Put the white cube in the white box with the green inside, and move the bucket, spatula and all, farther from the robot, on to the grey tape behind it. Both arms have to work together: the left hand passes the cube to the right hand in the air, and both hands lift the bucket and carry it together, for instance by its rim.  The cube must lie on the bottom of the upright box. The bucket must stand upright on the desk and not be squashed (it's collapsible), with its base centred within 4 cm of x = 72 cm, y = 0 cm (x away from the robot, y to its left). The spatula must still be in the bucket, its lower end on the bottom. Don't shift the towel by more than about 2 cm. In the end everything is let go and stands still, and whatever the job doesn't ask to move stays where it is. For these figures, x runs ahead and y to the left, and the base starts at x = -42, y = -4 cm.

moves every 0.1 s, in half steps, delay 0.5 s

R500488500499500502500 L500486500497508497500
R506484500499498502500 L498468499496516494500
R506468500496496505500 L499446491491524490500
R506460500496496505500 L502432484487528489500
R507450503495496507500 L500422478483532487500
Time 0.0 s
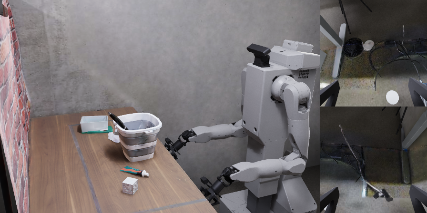C520 R503790785425563479464488592089e646758830 L552787648429561463467517593089e692758708 E500531

R507444503495496507500 L499418480483534487500
R508440501493496508500 L499418485484536485500
R506438500493496508500 L501416485484538485500e505438357
R507440498495494509500 L502410484483540483500e499424350
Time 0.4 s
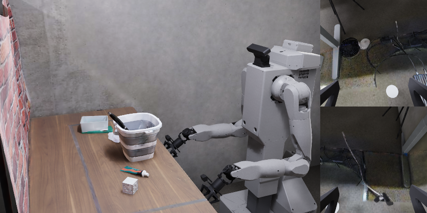C520 R502783784423560476463489592089e647758830 L553783650429565471480520596089e694756699 E500531

R507440498495494507500 L503404482481542482500e494410346
R506440500495496507500 L503400482481544482500e489398344
R506438502495496509500 L503396480481546482500e484384344
R505438498493494508500 L504392478480548480500e480372349
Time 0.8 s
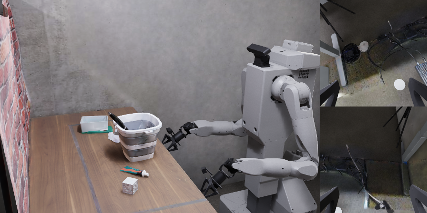C520 R502769784420553472462491592089e647758833 L553770649430569481502528596089e697750678 E500531

R504438500493496508500 L504390478478548479500e474364355
R504438501495496509500 L505384476478550479500e470358365
R506438496495494509500e489496517 L505382474478550479500e467358378
R505438498495494509500 L505380470477548481500e464364397
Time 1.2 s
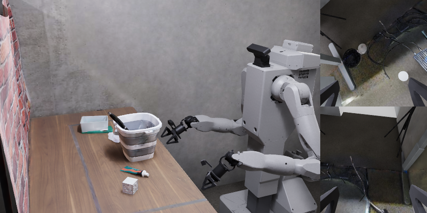C520 R502755784418547467459492591089e647758835 L553759648433574491525533591089e696739658 E500531

R502436501495496509500 L506382472477548481500e462374413
R502434501493496508500 L505382474480548480500e457384426
R504436495493496508500 L505382476480550480500e454394440
R501436496495496509500 L505380474478550479500e449402449
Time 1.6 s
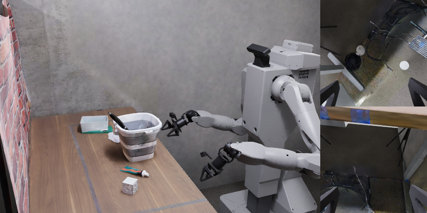C520 R503742784416539462457495590089e646757836 L554747648440580501549535580089e692723640 E500531

R500436496495494509500e473494515 L505378474478552479500e443408457
R496434494493494508500e468494518 L501380475478554479500e436416465
R491434496495496509500 L497382473477554476500e430420471
R483436494495496509500 L487394472477554476500e420426478
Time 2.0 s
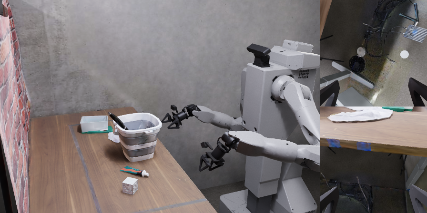C520 R503729785415533459455496589089e643757837 L554734648448585507567536565089e688709629 E500531

R479438488495496509500 L480404469477556476500e412430484
R471440485495496509500 L468416466477558476500e403434491
R467444485493496508500e445488503 L456428464477558476500e394434498
R459450484493496508500e440484505 L440444467477560476500e382438507
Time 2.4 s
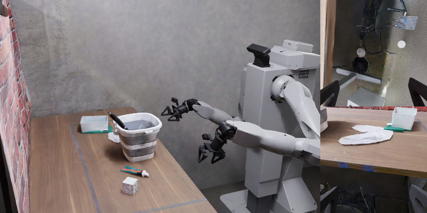C520 R503713784415524454452498588089e637756838 L554721647459591512585533542089e680698623 E500531

R454454485496496509500 L427458466477560476500e375440513
R455460479497496507500 L422466464477558476500e373440518
R459468478496496505500 L421472466478554479500e381440521
R468480482497496503500 L430474469481546482500e399442519
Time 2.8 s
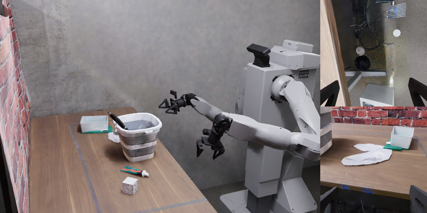C520 R499700782414516451451499587089e629755837 L554713643470595512593527523089e673691621 E500531

R475488486497496503500 L437476474484538485500e414444519
R480494486e479490511 L445478481489530489500e430448514
R483500487e482490514 L457480488492522493500e449454511
R486502492502500501500 L471480493495514496500
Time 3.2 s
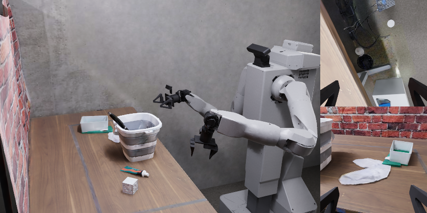C520 R489689780414508449449499586089e616752836 L546710639485598510599516494089e659684622 E500531

R487502495 L481484495496510499500
R488500493499498502500 L486494497499508497500
R488500493 L487498495497508497500e487460499
R488504491 L485502499498510495500e485452499
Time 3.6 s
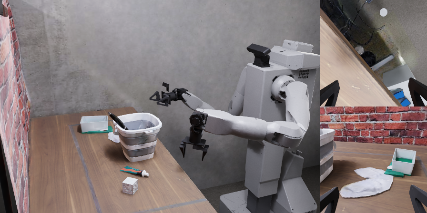C520 R485684777415504447447501585089e610750834 L538710635495600504596506473089e646677624 E500531

R491504490e489492517 L486492497497508497500e485454499
R497508492e495494519 L485470494
R498510499 L490474498
R497512501 L497494501
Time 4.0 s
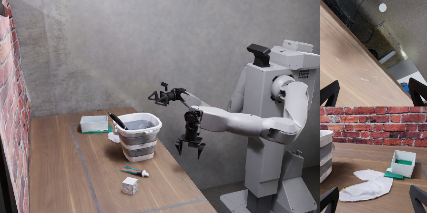C520 R482683777415503447447500585089e608749835 L533708633498600501594502465089e640672626 E500531

R498512499
R499512497 L501504503
R501508498
R500506500
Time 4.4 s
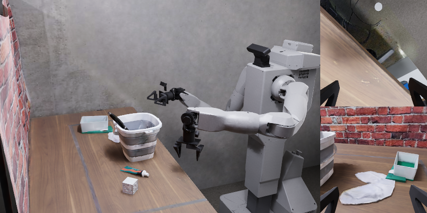C520 R481682775416503446446500584089e606747837 L531708632501600499592499462089e638667626 E500531

hold
hold
hold
hold
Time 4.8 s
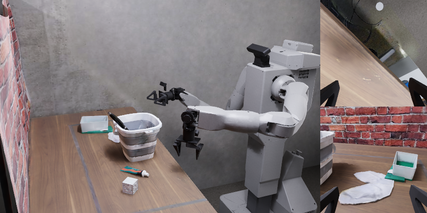C520 R480682775416503446446500584089e605747837 L531707633500600500592500461089e638666626 E500531

B505501500
B510502500
B515503500
B518503500
B519504500
B519504500
B519505500
B519505500
B519505500
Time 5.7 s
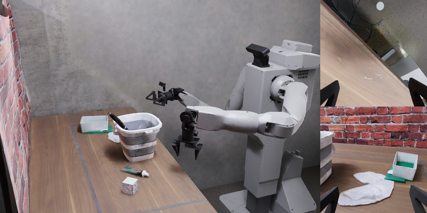C520 R479682775416503446446500584089e604747836 L529707632500600500592500461089e636666625 E500531

B519505500
B519504500
B520504500
B520504500
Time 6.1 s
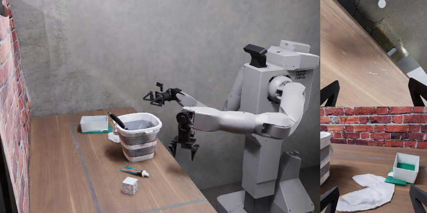C520 R474682772416503446446500584089e599747834 L525707629500600500592500461089e632666623 E500531

B520505500
B519505500
B519505500
B519505500
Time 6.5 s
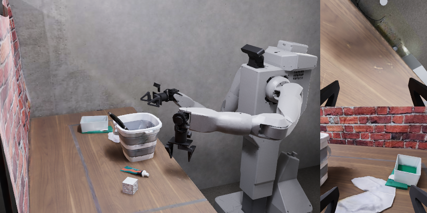C520 R470682770416503446446500584089e595747831 L521707627500600500592500461089e628666620 E500531

B519505500
B519505500
B519505500
B519504500
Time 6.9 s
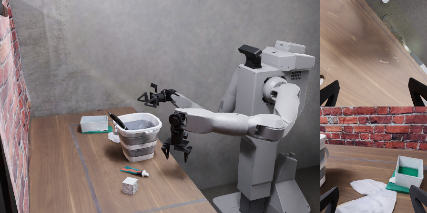C520 R465682767416503446446500584089e590747829 L516707624500600500592500461089e623666618 E500531

B519504500
B520504500
B520505500
B520505500
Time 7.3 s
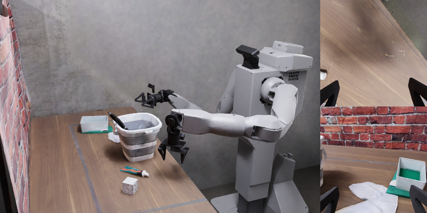C520 R461682764416503446446500584089e586747826 L512707622500600500592500461089e619666615 E500531

B519505500
B519505500
B519504500
B519504500
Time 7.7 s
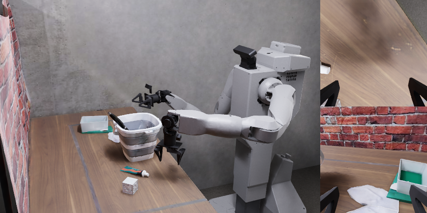C520 R457682762416503446446500584089e582747824 L508707620500600500592500461089e615666613 E500531

B519504500
B520505500
B519505500
B520505500
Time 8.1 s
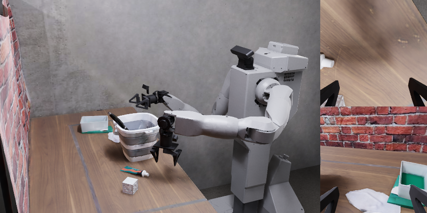C520 R452682759416503446446500584089e577747821 L503707617500600500592500461089e610666610 E500531

B519505500
B520505500
B519505500
B520505500
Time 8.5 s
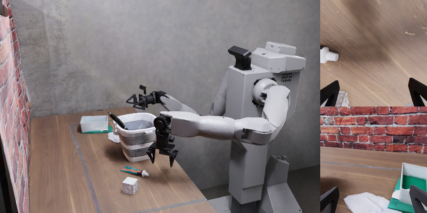C520 R448682757416503446446500584089e573747819 L499707614500600500592500461089e606666607 E500531

B519504500
B519504500
B519504500
B519505500
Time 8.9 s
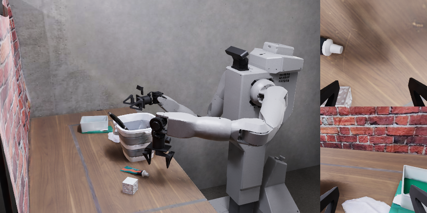C520 R444682754416503446446500584089e569747816 L495707612500600500592500461089e602666605 E500531

B520505500
B520505500
B520505500
B519505500
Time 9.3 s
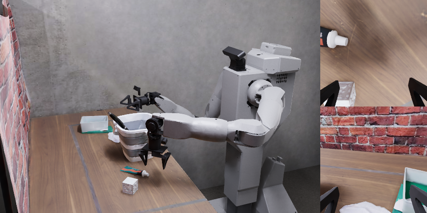C520 R439682752416503446446500584089e564747814 L490707609500600500592500461089e597666602 E500531

B519505500
B519504500
B519504500
B519504500
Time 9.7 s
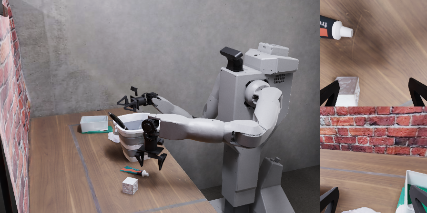C520 R435682749416503446446500584089e560747811 L486707606500600500592500461089e593666600 E500531

B519505500
B519505500
B519505500
B520505500
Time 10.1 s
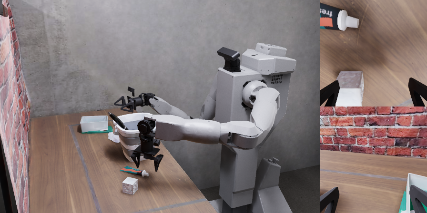C520 R431682747416503446446500584089e556747808 L481707604500600500592500461089e589666597 E500531

B520505500
B520505500
B519504500
B519504500
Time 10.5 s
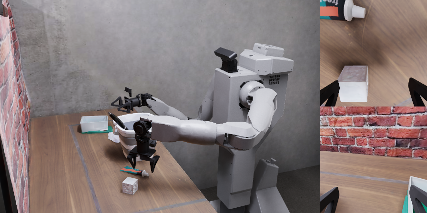C520 R426682744416503446446500584089e551747806 L477707601500600500592500461089e584666595 E500531

B519504500
B519505500
B519505500
B519505500
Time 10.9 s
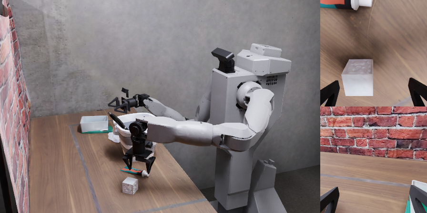C520 R422682741416503446446500584089e547747803 L473707599500600500592500461089e580666592 E500531

B520505500
B515504500
B510503500
B505502500
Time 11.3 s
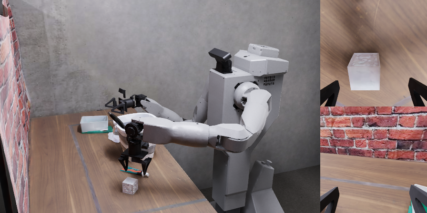C520 R418682739416503446446500584089e543747801 L469707597500600500592500461089e576666590 E500531

hold
hold
hold
L499522497
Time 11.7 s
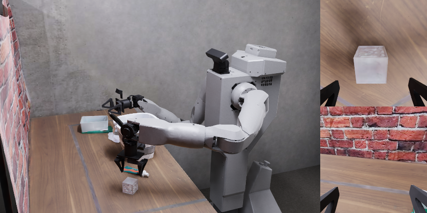C520 R414682737416503446446500584089e539747799 L464707594500600500592500461089e572666587 E500531

L497542497
L499562497
L501574498e505504498
L502564501e503496497
Re498496516 L501542498
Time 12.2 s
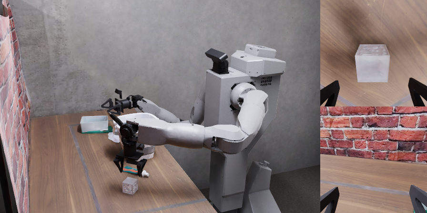C520 R413682736416503446446500584089e538747798 L464707594500600500592500461089e571667587 E500531

Re498496516 L493506497500498504460
L494498498500498504460
L499500497499500502460
L499498497498500499460
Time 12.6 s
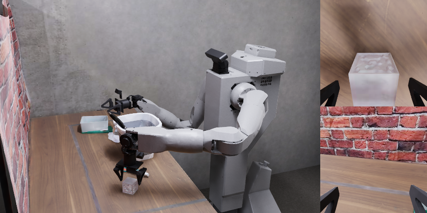C520 R413682736416503446446500584089e538747798 L464721594501600500592499461089e571669587 E500531

L499498497498500499460
L499498497500498500460
L500500500500500500460
R501490487497494497500 L500476500504500501490
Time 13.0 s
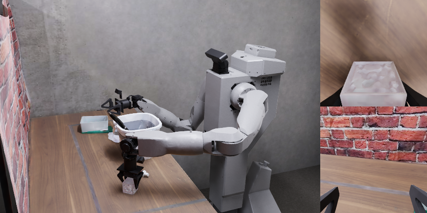C520 R413682736416503446446500584089e538747800 L464725594500600501592500461054e572669587 E500531

R498480476496488494500 L500450500507500503490
R498476467497484492500 L494428504511500506490
R496462464497482492500e453472510 L489418507512502509490e505454491
R499464463497480490500e451468516 L492420503514500508490e508452490
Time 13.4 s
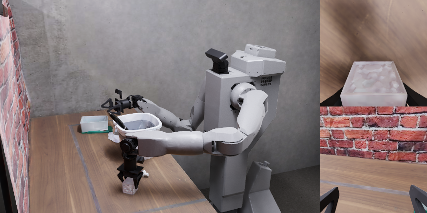C520 R413682736416503446446500584089e537746800 L464725593500600500592500461053e572669587 E500531

R497478486500490496500 L494446498509500505490
R495476485499490497500 L486446510512500509490
R499474470497484492500e460472510 L481446521516502508490
R498472461496480488500e451464516 L479438526520502510490e493470502
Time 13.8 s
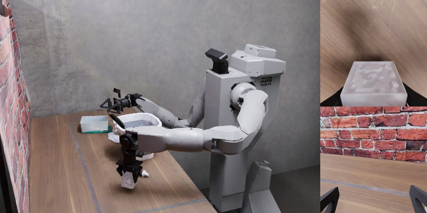C520 R413680731421506439439505579089e534745799 L462716596498600506592504461053e571666587 E500531

R495476479500488494500 L486460514512500507490e498470499
R492464488499490497500 L480450518514500509490
R495468473497484492500 L473440531520502510490
R497470463495480490500e452456518 L469438535524502511490
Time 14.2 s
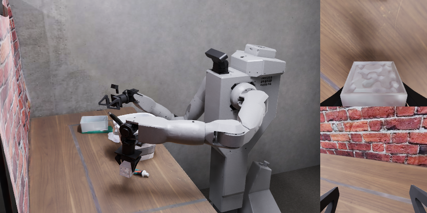C520 R413674726428507431431509572089e526740801 L460703598493599515591513461053e572660586 E500531

R498466459497478490500e450448526 L467442541524502511490
R494458470499480491500 L467444541524504511490e484480509
R486452480497486492500 L468446539523504513490e484478509
R494458466495482492500e452446514 L467440537521502512490
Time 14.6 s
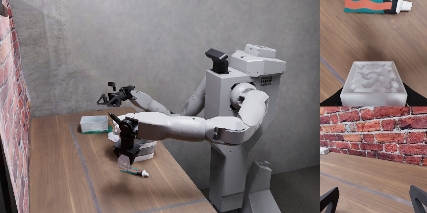C520 R413669720436509424425514565089e520735802 L458697601489596525590520462053e572656585 E500531

R502466454495476490500e452440520 L468436539525502512490
R496468466499480491500 L468442539524502511490
R484454481497486492500 L468448539524502511490
R494452466495480490500e454438504 L467448541524502511490
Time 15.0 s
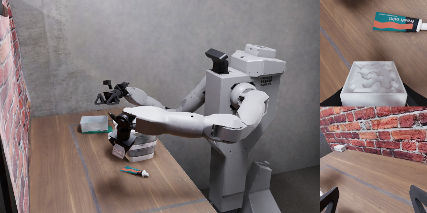C520 R412664712450513414417522552089e510726804 L451684609482588543587535466053e568654587 E500531

R500462460497478490500e456434513 L470450540524502511490
R496462464498480493500 L469452542524502511490
R487448478495484492500 L467454541525502512490
R492456469495482490500e465438495 L471460538522502510490
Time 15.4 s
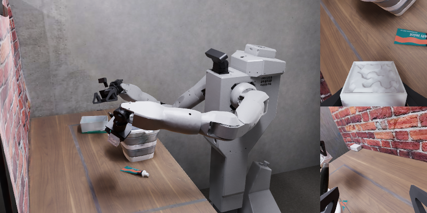C520 R412658703465513407413531538089e502717804 L445672617475578557584547472053e564652589 E500531

R501460458495478490500e463432497 L470458540524504511490
R498462461497478490500 L469452544525504512490
R488452476497486492500 L470458540524502511490
R495446462495480492500e467430475 L465454547525504512490
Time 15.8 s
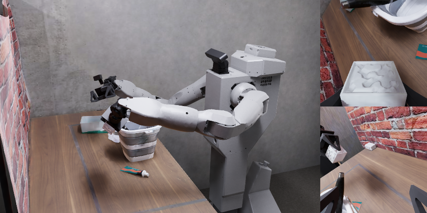C520 R413653695479513403410537524089e495708803 L440661623470567568579557479053e561652592 E500531

R499448446494472487500e462414464 L459444553533504515490
R498444437493468485500e460402447 L453438561537504516490
R493426440491468484500e463396428 L457444563535504515490
R495418440491466484500e467390417 L457448563533504515490
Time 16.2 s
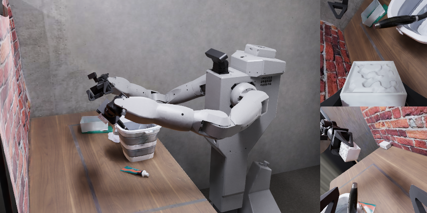C520 R412645687496511401412546508089e487695799 L433650632466549580573567490053e555653596 E500531

R496422437491466484500e472386404 L458448559533504515490
R496442447496476488500e483408425 L470466540522504508490
R499458463497484492500e489432449 L485488524511502504490
R499468480499492497500 L491492512507502503490
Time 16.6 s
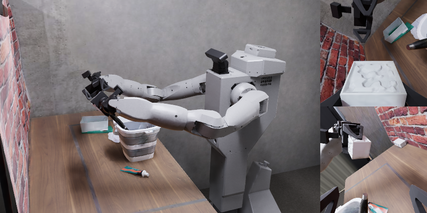C520 R412640679514508401416553493089e482682792 L425637641463526589565576505053e548655602 E500531

R501474492498496499500 L493490506507500503490
R494488498499498497500 L492488505507500503490
R498496495 L493492506
R498504495e499480502 L497496503
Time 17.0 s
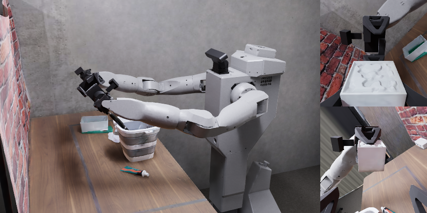C520 R412630669531502405424560476089e478667781 L418628651464506593559579517053e541657609 E500531

R503502493e499482504 L500498506e496510505
L500498504
R500486504
R500490504 L499506502
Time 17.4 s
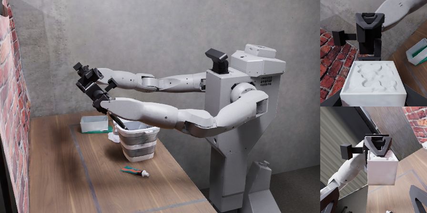C520 R412624668535499406425560472089e477661777 L417627652464502593558579521053e540657611 E500531

hold
hold
hold
hold
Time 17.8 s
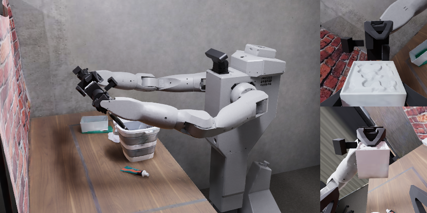C520 R412627666536500407426562472089e477660776 L417625652464500593557579522053e539658612 E500531

hold
hold
R503500475
R508498452
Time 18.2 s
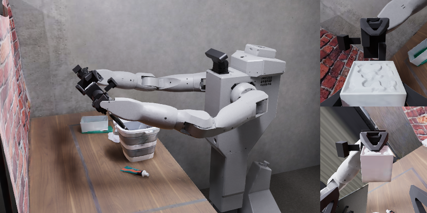C520 R412626667535500406426561472089e477660777 L416626652464501593557579521053e539658612 E500531

R517498432
R531496418
R525494443e501482468
R520496458e501482481
R511496464
R505492481497500501460
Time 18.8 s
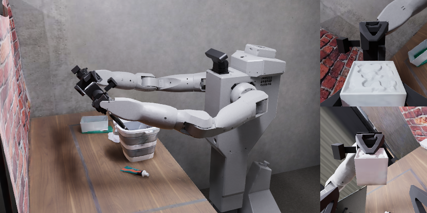C520 R411627663534500406426562474089e477659774 L416626652465500593557579521053e539658612 E500531

R504496491498498499460
R505498493500498500460
R501500496502500501460
R501498498500500500460
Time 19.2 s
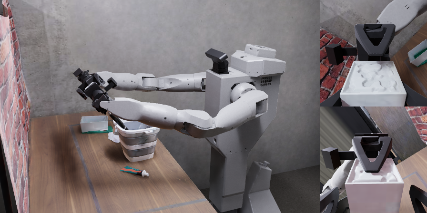C520 R416627651536500407426562472089e478658767 L416626652464500593557579521053e539658612 E500531

R501498498500500500460
R501500498500500500460
L499502502502500501520
L500502500502500501520
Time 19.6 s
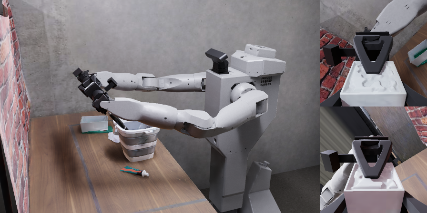C520 R416626650536500407426561472052e478657766 L417626652464500593557579522053e539658612 E500531

L500504500500500500518
hold
hold
hold
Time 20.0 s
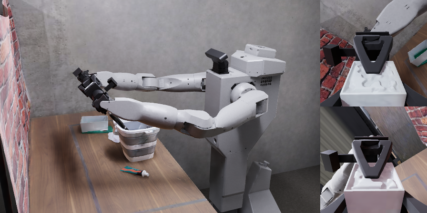C520 R416626650536500407426561472052e478657766 L417626652464500593557579522054e539658612 E500531

hold
R491502524506500502490 L508500478
R482502547511498506490 L517500455
R475506565515500512490 L525502445502494494484
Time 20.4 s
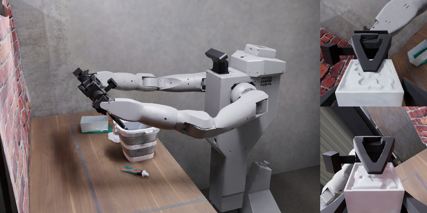C520 R417626649536500407426561471052e478657766 L416627652464500593557579522072e539659612 E500531

R465506581516504515490 L530506437502488490484
R468510584518502515490e496456561 L535510430502486488492e554528448
R475522578520504514490e498460563 L531512456501484485500e555528450
R479520573519504518490 L523520483504480484500
R487516570518502520490 L525530503500482483500
R483524568521504519490 L525522501501484481500
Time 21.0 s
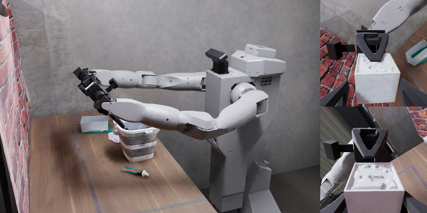C520 R415628656538508408424559474052e477653770 L420626648464501593559578522060e542659609 E500531

R485528569520502516490 L525518503501484481500
R481530572520502516490 L525514503502482484500
R487516546511502511490 L517510500501490492500
R489514545511500511490 L515516493500488489500
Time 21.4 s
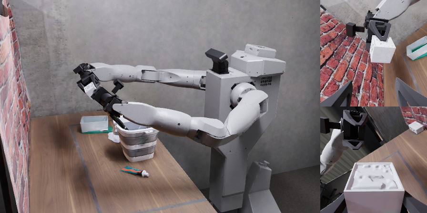C520 R410633671534525409417554484052e477647781 L425627639452503588563571532055e553663599 E500531

R490526556517500513490e507474537 L515520495502482484500
R487534563522500517490e508472541 L526522505500484483500
R490510543511500511490 L518512498500490489500
R486508548511500511490 L516512497502490490500
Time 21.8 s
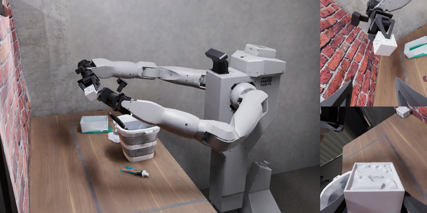C520 R407640684529542414411546493052e477643790 L429629643444507582567563540055e561665592 E500531

R487526557517498513490 L515516499503484486500
R483538568520500514490 L524520505502484484500
R491520546512500509490 L516514502500490489500
R488520549514500509490 L515512499500488489500
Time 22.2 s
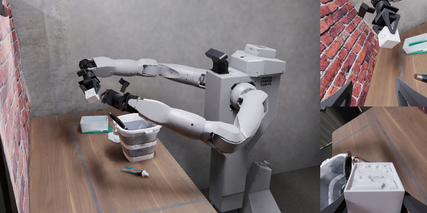C520 R405647693526554420408539497052e479640796 L432632643437513576568556547055e567665589 E500531

R488530555519498512490e503508520 L518516503504484484500
R487534563521496512490e504510523 L525520503503484482500e525512490
R494522538511498506490 L517514500502490490500
R489534545514498508490 L513518500502488490500
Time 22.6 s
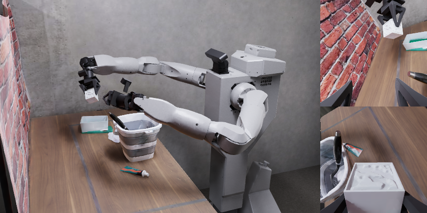C520 R402651703521564426405532500052e480638801 L435635643431518570568549555055e572666586 E500531

R486540559520498510490 L516524502501484485500
R486542565522496510490 L524524505502484484500
R489524545512498507490e501516513 L518514504502490490500
R490518543512498507490e502518511 L516516502502490488500
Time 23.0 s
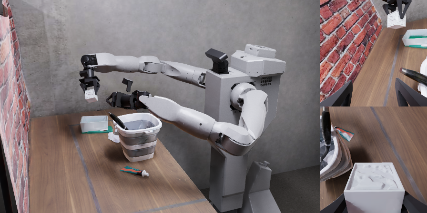C520 R400654713517573434403523501052e481638805 L438637644426524563567541562055e576666584 E500531

R492536550519496507490 L517518500501484485500
R487552563524496509490 L522520500502482484500
R491530541515496506490 L518514504502490490500
R491528546513496505490e500518511 L516516504502490488500
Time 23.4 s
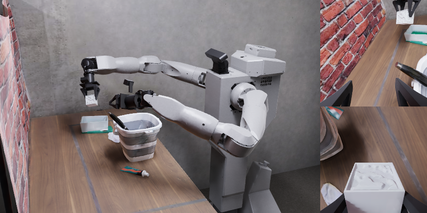C520 R398665723514582444402519502052e481638808 L441641644423529556563535569055e578667583 E500531

R488536553519494507490e500522511 L518522503502484484500
R486546561521494508490 L522524504502484484500
R491538546516498504490 L516516508502492490500e514482492
R492536544516498504490 L516520504502490490500e514476490
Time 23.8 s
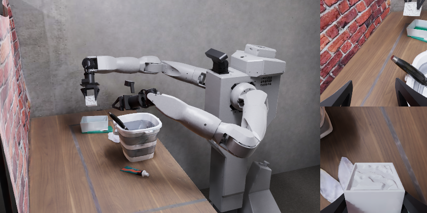C520 R395669733510589455401511501052e482639811 L445644645420536548559528576055e581668582 E500531

R489540551519494505490 L520520497501484485500
R488546560523492507490e501522509 L523506496500482487500
R493530540516496504490e500524506 L517508506502490490500
R493530540514496503490 L515520510502490488500e507472494
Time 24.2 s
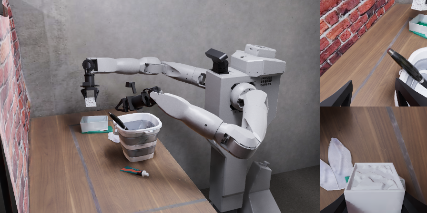C520 R392675743506594466400506499052e482641813 L448648646420544541554521582055e581668582 E500531

R490548554520494503490 L519532507502484484500e509466493
R488550560522494504490 L525528503501482481500
R494530538514498503490 L517490500500490494500
R494522532512498502490e502522507 L516502502501488492500
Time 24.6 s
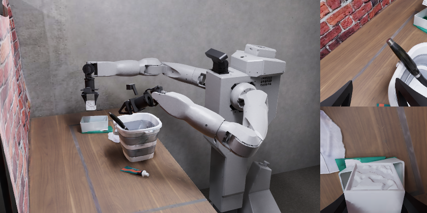C520 R390682753503598480400502496052e483643815 L451651645420550533546516587055e583666581 E500531

R494524534512496502490e500526504 L523528502503480482500e507458494
R496526526508496501490 L523528507502486484500e508456495
R500522517 L518504504500488489500
R498510510 L513492499500486494500
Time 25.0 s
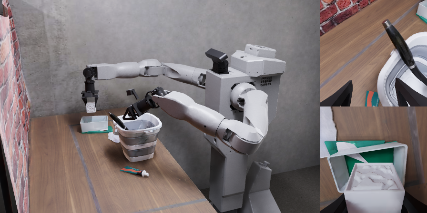C520 R388690762501600492400501492052e483646816 L455658648424559527539509592055e584663580 E500531

R499502504 L514506503501490492500
L512512507501492492500e505456498
L511516506501494492500e507448498
L512506502500492494500e507448498
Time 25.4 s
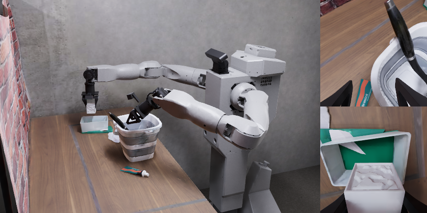C520 R387693766500600498400500490052e483648817 L458665648429567520529503596055e584657580 E500531

L508482501499492497500
L506486500499492497500
L506500502501494496500
L505508504e504474500
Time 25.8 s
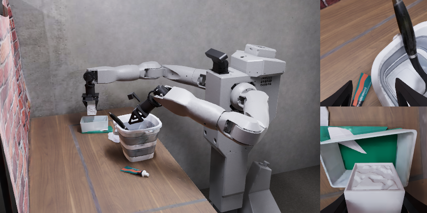C520 R388695767501600499400501490052e483649817 L461668648432572515522501597055e584653580 E500531

L502506501e506474500
L500492500
L497478503
L499492502
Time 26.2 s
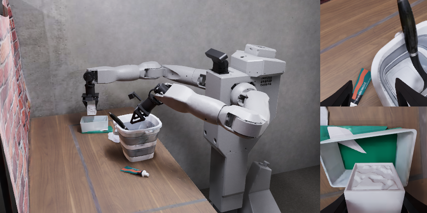C520 R388695767501600499400500490052e483649817 L462665648433573511516501599055e585646579 E500531

L503504499
L501506498
hold
hold
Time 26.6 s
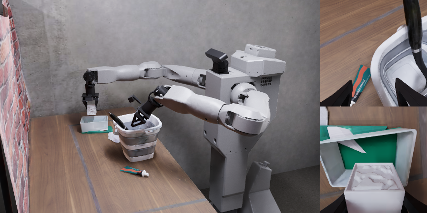C520 R387695767501600499400500490052e483649817 L463668648434574510515500599055e586644579 E500531

hold
R494524498
R488546493
R491564495
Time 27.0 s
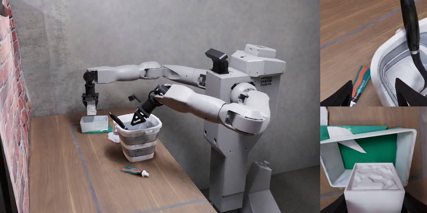C520 R387695767501600499400500490052e483650817 L463667648434574510516500599055e586643579 E500531

R499578491
R505580491
R504572495e500546496
R503562499e501542496
R504560501
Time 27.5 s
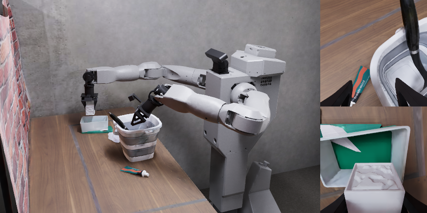C520 R385697768498600499400498491052e483651816 L463667648434574511516500599055e586643579 E500531

R506542502501500498514
R503514497501500498514
R503504497500500500512
R500496496
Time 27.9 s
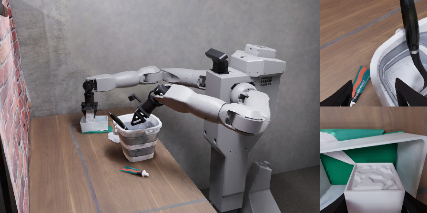C520 R384711767499600499400498491052e482657815 L463667648434574511516500599055e586643579 E500531

hold
hold
hold
R500476500
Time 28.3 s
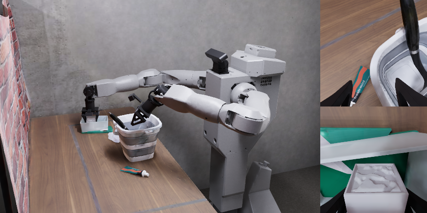C520 R385719768500600500400500491063e483662815 L463667648434574511516500599055e586643579 E500531

R500452500
R498412499
R499386497
R507376494499496502500
R512378492499492502500
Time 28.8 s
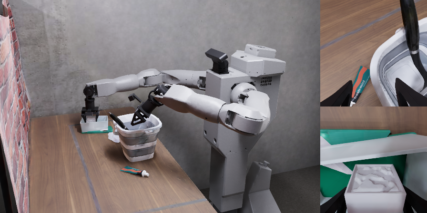C520 R385718767500600500400500490064e483661815 L463667648434574511516500599055e586643579 E500531

R535392481499484502491
R555402472499476504491
R564434471499472502495
R561460474499474502500
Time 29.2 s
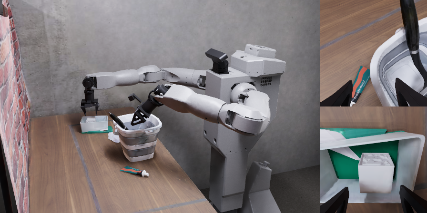C520 R386702766501600500401501489064e482654815 L463667648434574511516500599055e586643579 E500531

R559474473499474502500
R537490486500484500500
R540496485500484500500e511484521
R552492477499478502500e514480526
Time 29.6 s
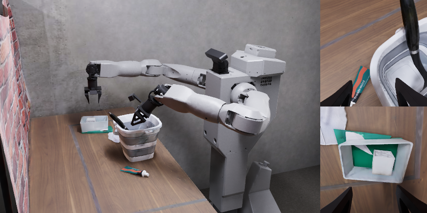C520 R394681761499600499403499477055e484646819 L463667648434574511516500599055e586643579 E500531

R564486471500474500500
R562472466497474503500
R562480466499474504500
R564492466499472502500
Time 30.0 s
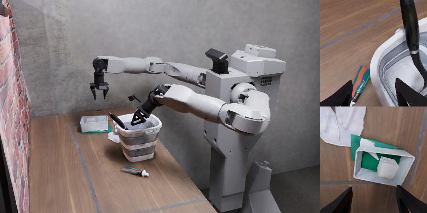C520 R404675756498600498407498462055e487643825 L463667648434574511516500599055e586643579 E500531

R564492466500474500500
R565492464500474500500
R563494464500474500500
R541496477500484500500e506484507
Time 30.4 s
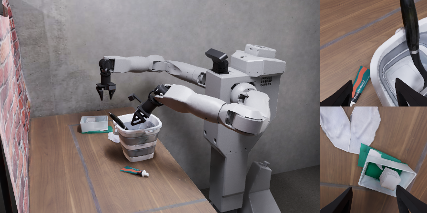C520 R416673750497600497415496447055e489641829 L463667648434574511516500599055e586643579 E500531

R540496479500484500500e506480507
R547490471499478504500
R562488459497474503500
R542496473499484502500
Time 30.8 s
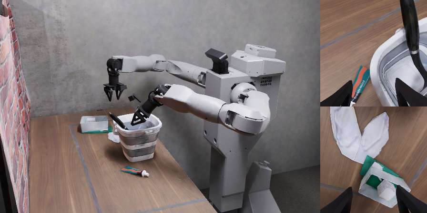C520 R429671742497600497427496432055e490640831 L463667648434574511516500599055e586643579 E500531

R542498473500484500500
R551498466500478500500
R566498456500474500500
R544498467499482502500
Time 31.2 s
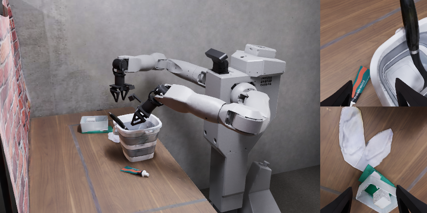C520 R437671738498600496435496424055e491638832 L463667648434574511516500599055e586643579 E500531

R542500469499482502500e499482491
R552500464500478500500e498480489
R562496459499476502500
R544496467499482502500
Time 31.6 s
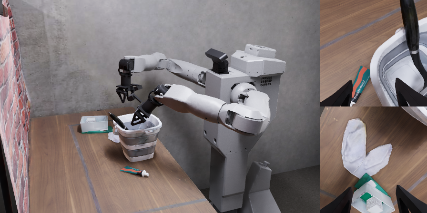C520 R448670731498600495447495415055e491637831 L463667648434574511516500599055e586643579 E500531

R541502471500484500500
R541500471500484500500
R544500469500482500500
R538502474500484500500
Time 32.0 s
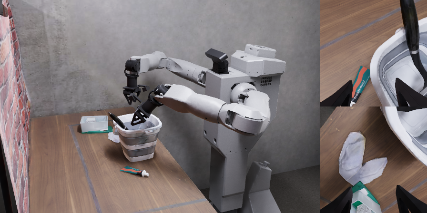C520 R458669724498600494460494409055e490635829 L463667648434574511516500599055e586643579 E500531

R529502479500488500500
R523502483500490500500e500482494
R520502486500492500500e502482494
R517496489499494502500
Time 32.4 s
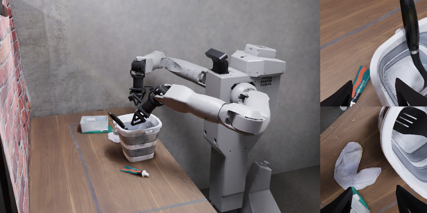C520 R465669719498600494469494405055e489634827 L463667648434574511516500599055e586643579 E500531

R515496489499494502500
R514502490
R514502490500494500500
R514502492500494500500
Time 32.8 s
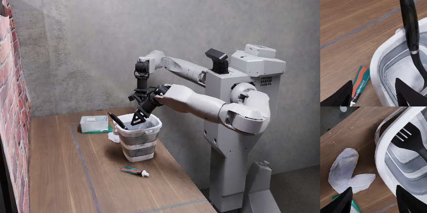C520 R471669715499600493478493403055e488632824 L463667648434574511516500599055e586643579 E500531

R508500495
R505500498
hold
hold
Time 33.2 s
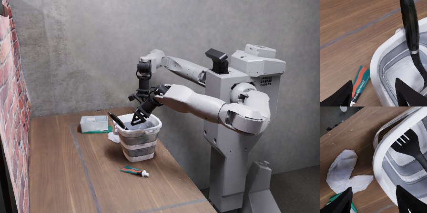C520 R474669713498600493481493402055e488630823 L463667648434574511516500599055e586643579 E500531

hold
R502522494 L489522502
R502546488 L477544504
R502564488 L474562505
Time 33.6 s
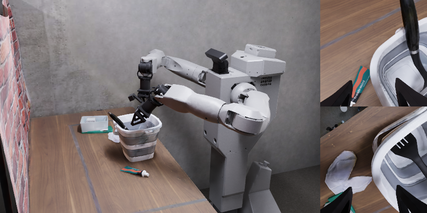C520 R475669712498600493483493402055e488630822 L463667648434574511516500599055e585643579 E500531

R502576494 L475576510
R503568499 L479564509
R502554501e494540500 L483552506
R500530500500500500460e496530500 L490528503500500500460
R500514500499500497460 L495510502500500500460
R500510504501500498460 L497500501500500500460
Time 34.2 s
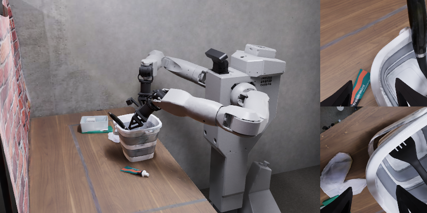C520 R475675710497600492484492402055e487632821 L459674648433574510516500599055e583646580 E500531

R499502504502502501480 L501500498498500499477
R486502508503504503483 L503500499498502499480
R486500508503504503483 L504502501498502499480
R487500506501502503484 L504502501498502499480
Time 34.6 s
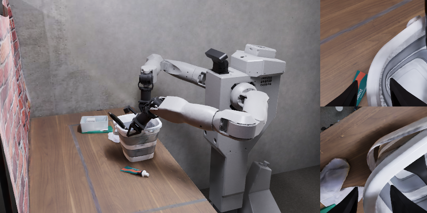C520 R476685709498600492485492402030e486638821 L456683649434574511516499599033e581650581 E500531

R489484507 L502484501
R489466507 L504466501
R491446507 L504448501
R488430504 L501430498
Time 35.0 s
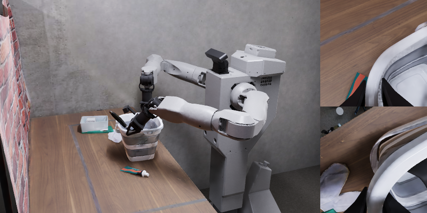C520 R478685708500600492486492401017e486638820 L455683649433574510515500599021e580649581 E500531

R486436503 L499434497
R488450504 L501448498
R490474503 L503476499
R490490505 L503492499
R492496505
R492496505
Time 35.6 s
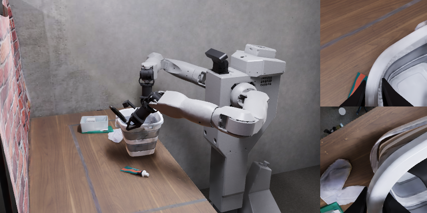C520 R478678709500600493487493401017e486635820 L456676650434574511515500599021e579647582 E500531

R492496505
R492496505
R492496505
R492496505
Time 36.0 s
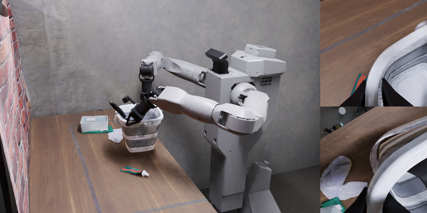C520 R478672708500600492487492401017e486633819 L455670650433574510515500599021e579644582 E500531

R492496505
R492496505
R492496505
R492496505
R492496505
R467496498 L481498493
R443498493502500501490 L461498485501498498490
R424498486 L446500484
R419500487499500502490 L441502482499496497490
R419500487499500502490 L439502479
R445500494 L463500490
R445498492501500503490 L464502489500498500490
R433498490e493492474 L454502485500496500490e472490517
R416500484499500502490e492494465 L440502484501496498490e460488526
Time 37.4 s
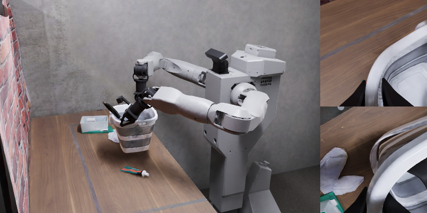C520 R470671706500600492488493401017e485633816 L448670647433574510514500599021e575644584 E500531

R441496493 L459494489
R443494493499502502490 L459490491500498500490
R431494489499500502490 L450492485500498500490
R416498485 L439496486500498500490
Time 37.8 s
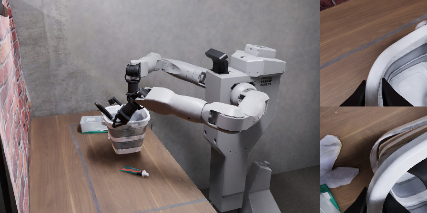C520 R458672703500600493491493401017e483633811 L438670643433574508511500599021e568644587 E500531

R440500495 L460498492
R443498492500502500490 L462502494502498501490
R431498489500500500490 L451500488502496501490
R418498486 L437498485
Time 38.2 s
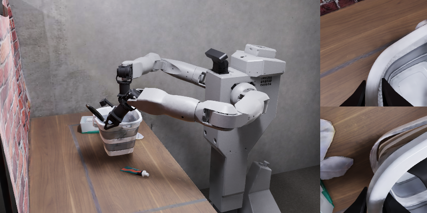C520 R447672700500600493494493400017e481633805 L428671639433574506509500600021e562643591 E500531

R442500495 L458498493
R443500493499502502490 L459500495501498498490
R431500491 L450500492e461492536
R417500488499500502490 L440502490501498498490
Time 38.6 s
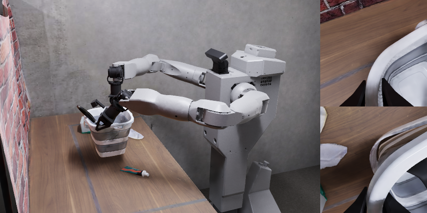C520 R435672696500600493497493400017e480634798 L418671636433574504506500600021e556643596 E500531

R446500497 L463498495
R467524498 L479524505
R470546499 L482548504502500501490
R474556501 L487554506
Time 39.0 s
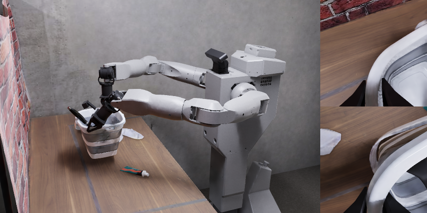C520 R424672693501600493499493400017e478635789 L409671632433574502503500600021e549643601 E500531

R485550505 L496552509
R490540509 L501540509
R492532510 L500528511
R490506509497506501533 L500506513502504501530
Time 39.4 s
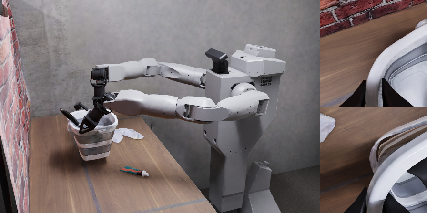C520 R415674691499600493501493400017e478636782 L401673629433574500501502600020e543643607 E500531

R491506507498504499533 L501508513503504499530e497514501
R497502503498502499526 L498502510502500501525e497512501
R507502492496500499507 L495500496499496502506
R512502485 L498506495
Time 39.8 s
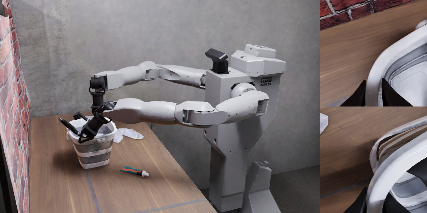C520 R414684690501600493501493400017e477641781 L400683629433574499500501600020e543648608 E500531

R512502485497496497500 L496502499
R509502488 L496498499
R505480491 L507476498
R503458499 L518454498
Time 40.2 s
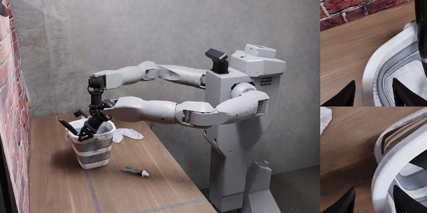C520 R410685694498600494497494400048e477641782 L400682632433574502503500600048e543648608 E500531

R501424513 L536426490
R503402525 L550402480
R506418534 L551412466
R505448544 L545444459
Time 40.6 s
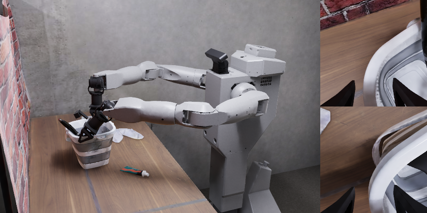C520 R411685693499600493498493400049e477641782 L400683631433574501502500600048e543648607 E500531

R506474545 L538472463
R505490538 L532490472
R506492528 L525490479e526478482
R505490521 L519486484e522476487
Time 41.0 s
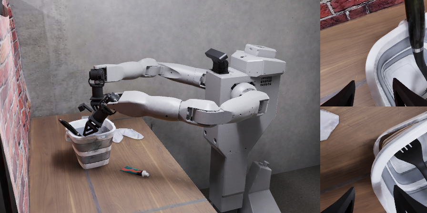C520 R413672695499600494499494400049e478636783 L408671631434575502503500600049e548644603 E500531

R504492517 L515478489
R503492514e504486517 L512472492
R504490512e504484517 L512482490
R504486512 L511490489
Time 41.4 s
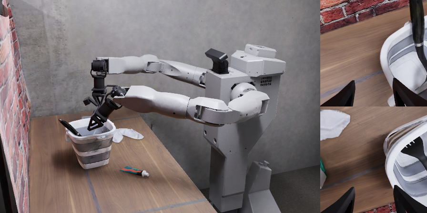C520 R413664702498600493499493400049e479632790 L414664624433574501502500600049e554641597 E500531

R503488514 L511490489
R501492513 L510492491
R502494507 L507494494
R501496503 L503494497
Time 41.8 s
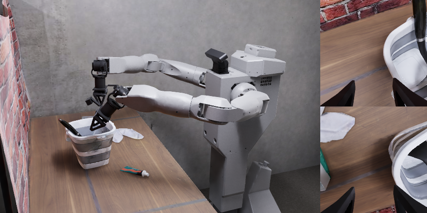C520 R415665705499600494499494400049e479632793 L417663622433574501502500600049e558638595 E500531

L503496499
hold
hold
hold
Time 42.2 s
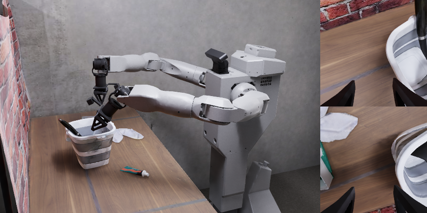C520 R415663707499600494499494400049e480630795 L419662621433575501502500600049e559638594 E500531

hold
hold
hold
hold
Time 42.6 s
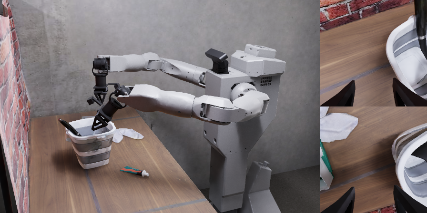C520 R415663708499600494499494400049e480630795 L419662620433575501502500600049e560638594 E500531

hold
hold
hold
hold
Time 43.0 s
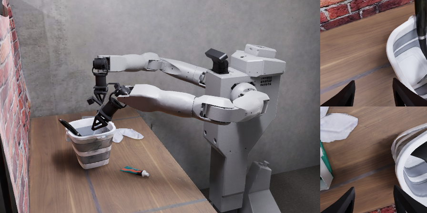C520 R415663707499600493499493400049e480630795 L419662620433575501502500600049e560638594 E500531

hold
hold
hold
hold
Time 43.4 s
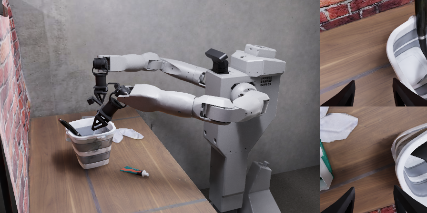C520 R415663708499600493499493400049e480630795 L420662620433575501502500600049e560638594 E500531

hold
hold
hold
hold
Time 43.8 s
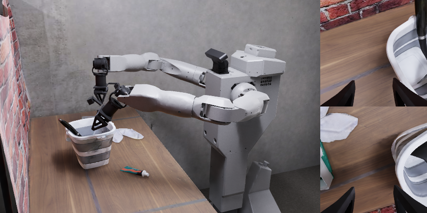C520 R415663708499600493499493400049e480630795 L420662620433575501502500600049e560638594 E500531

done
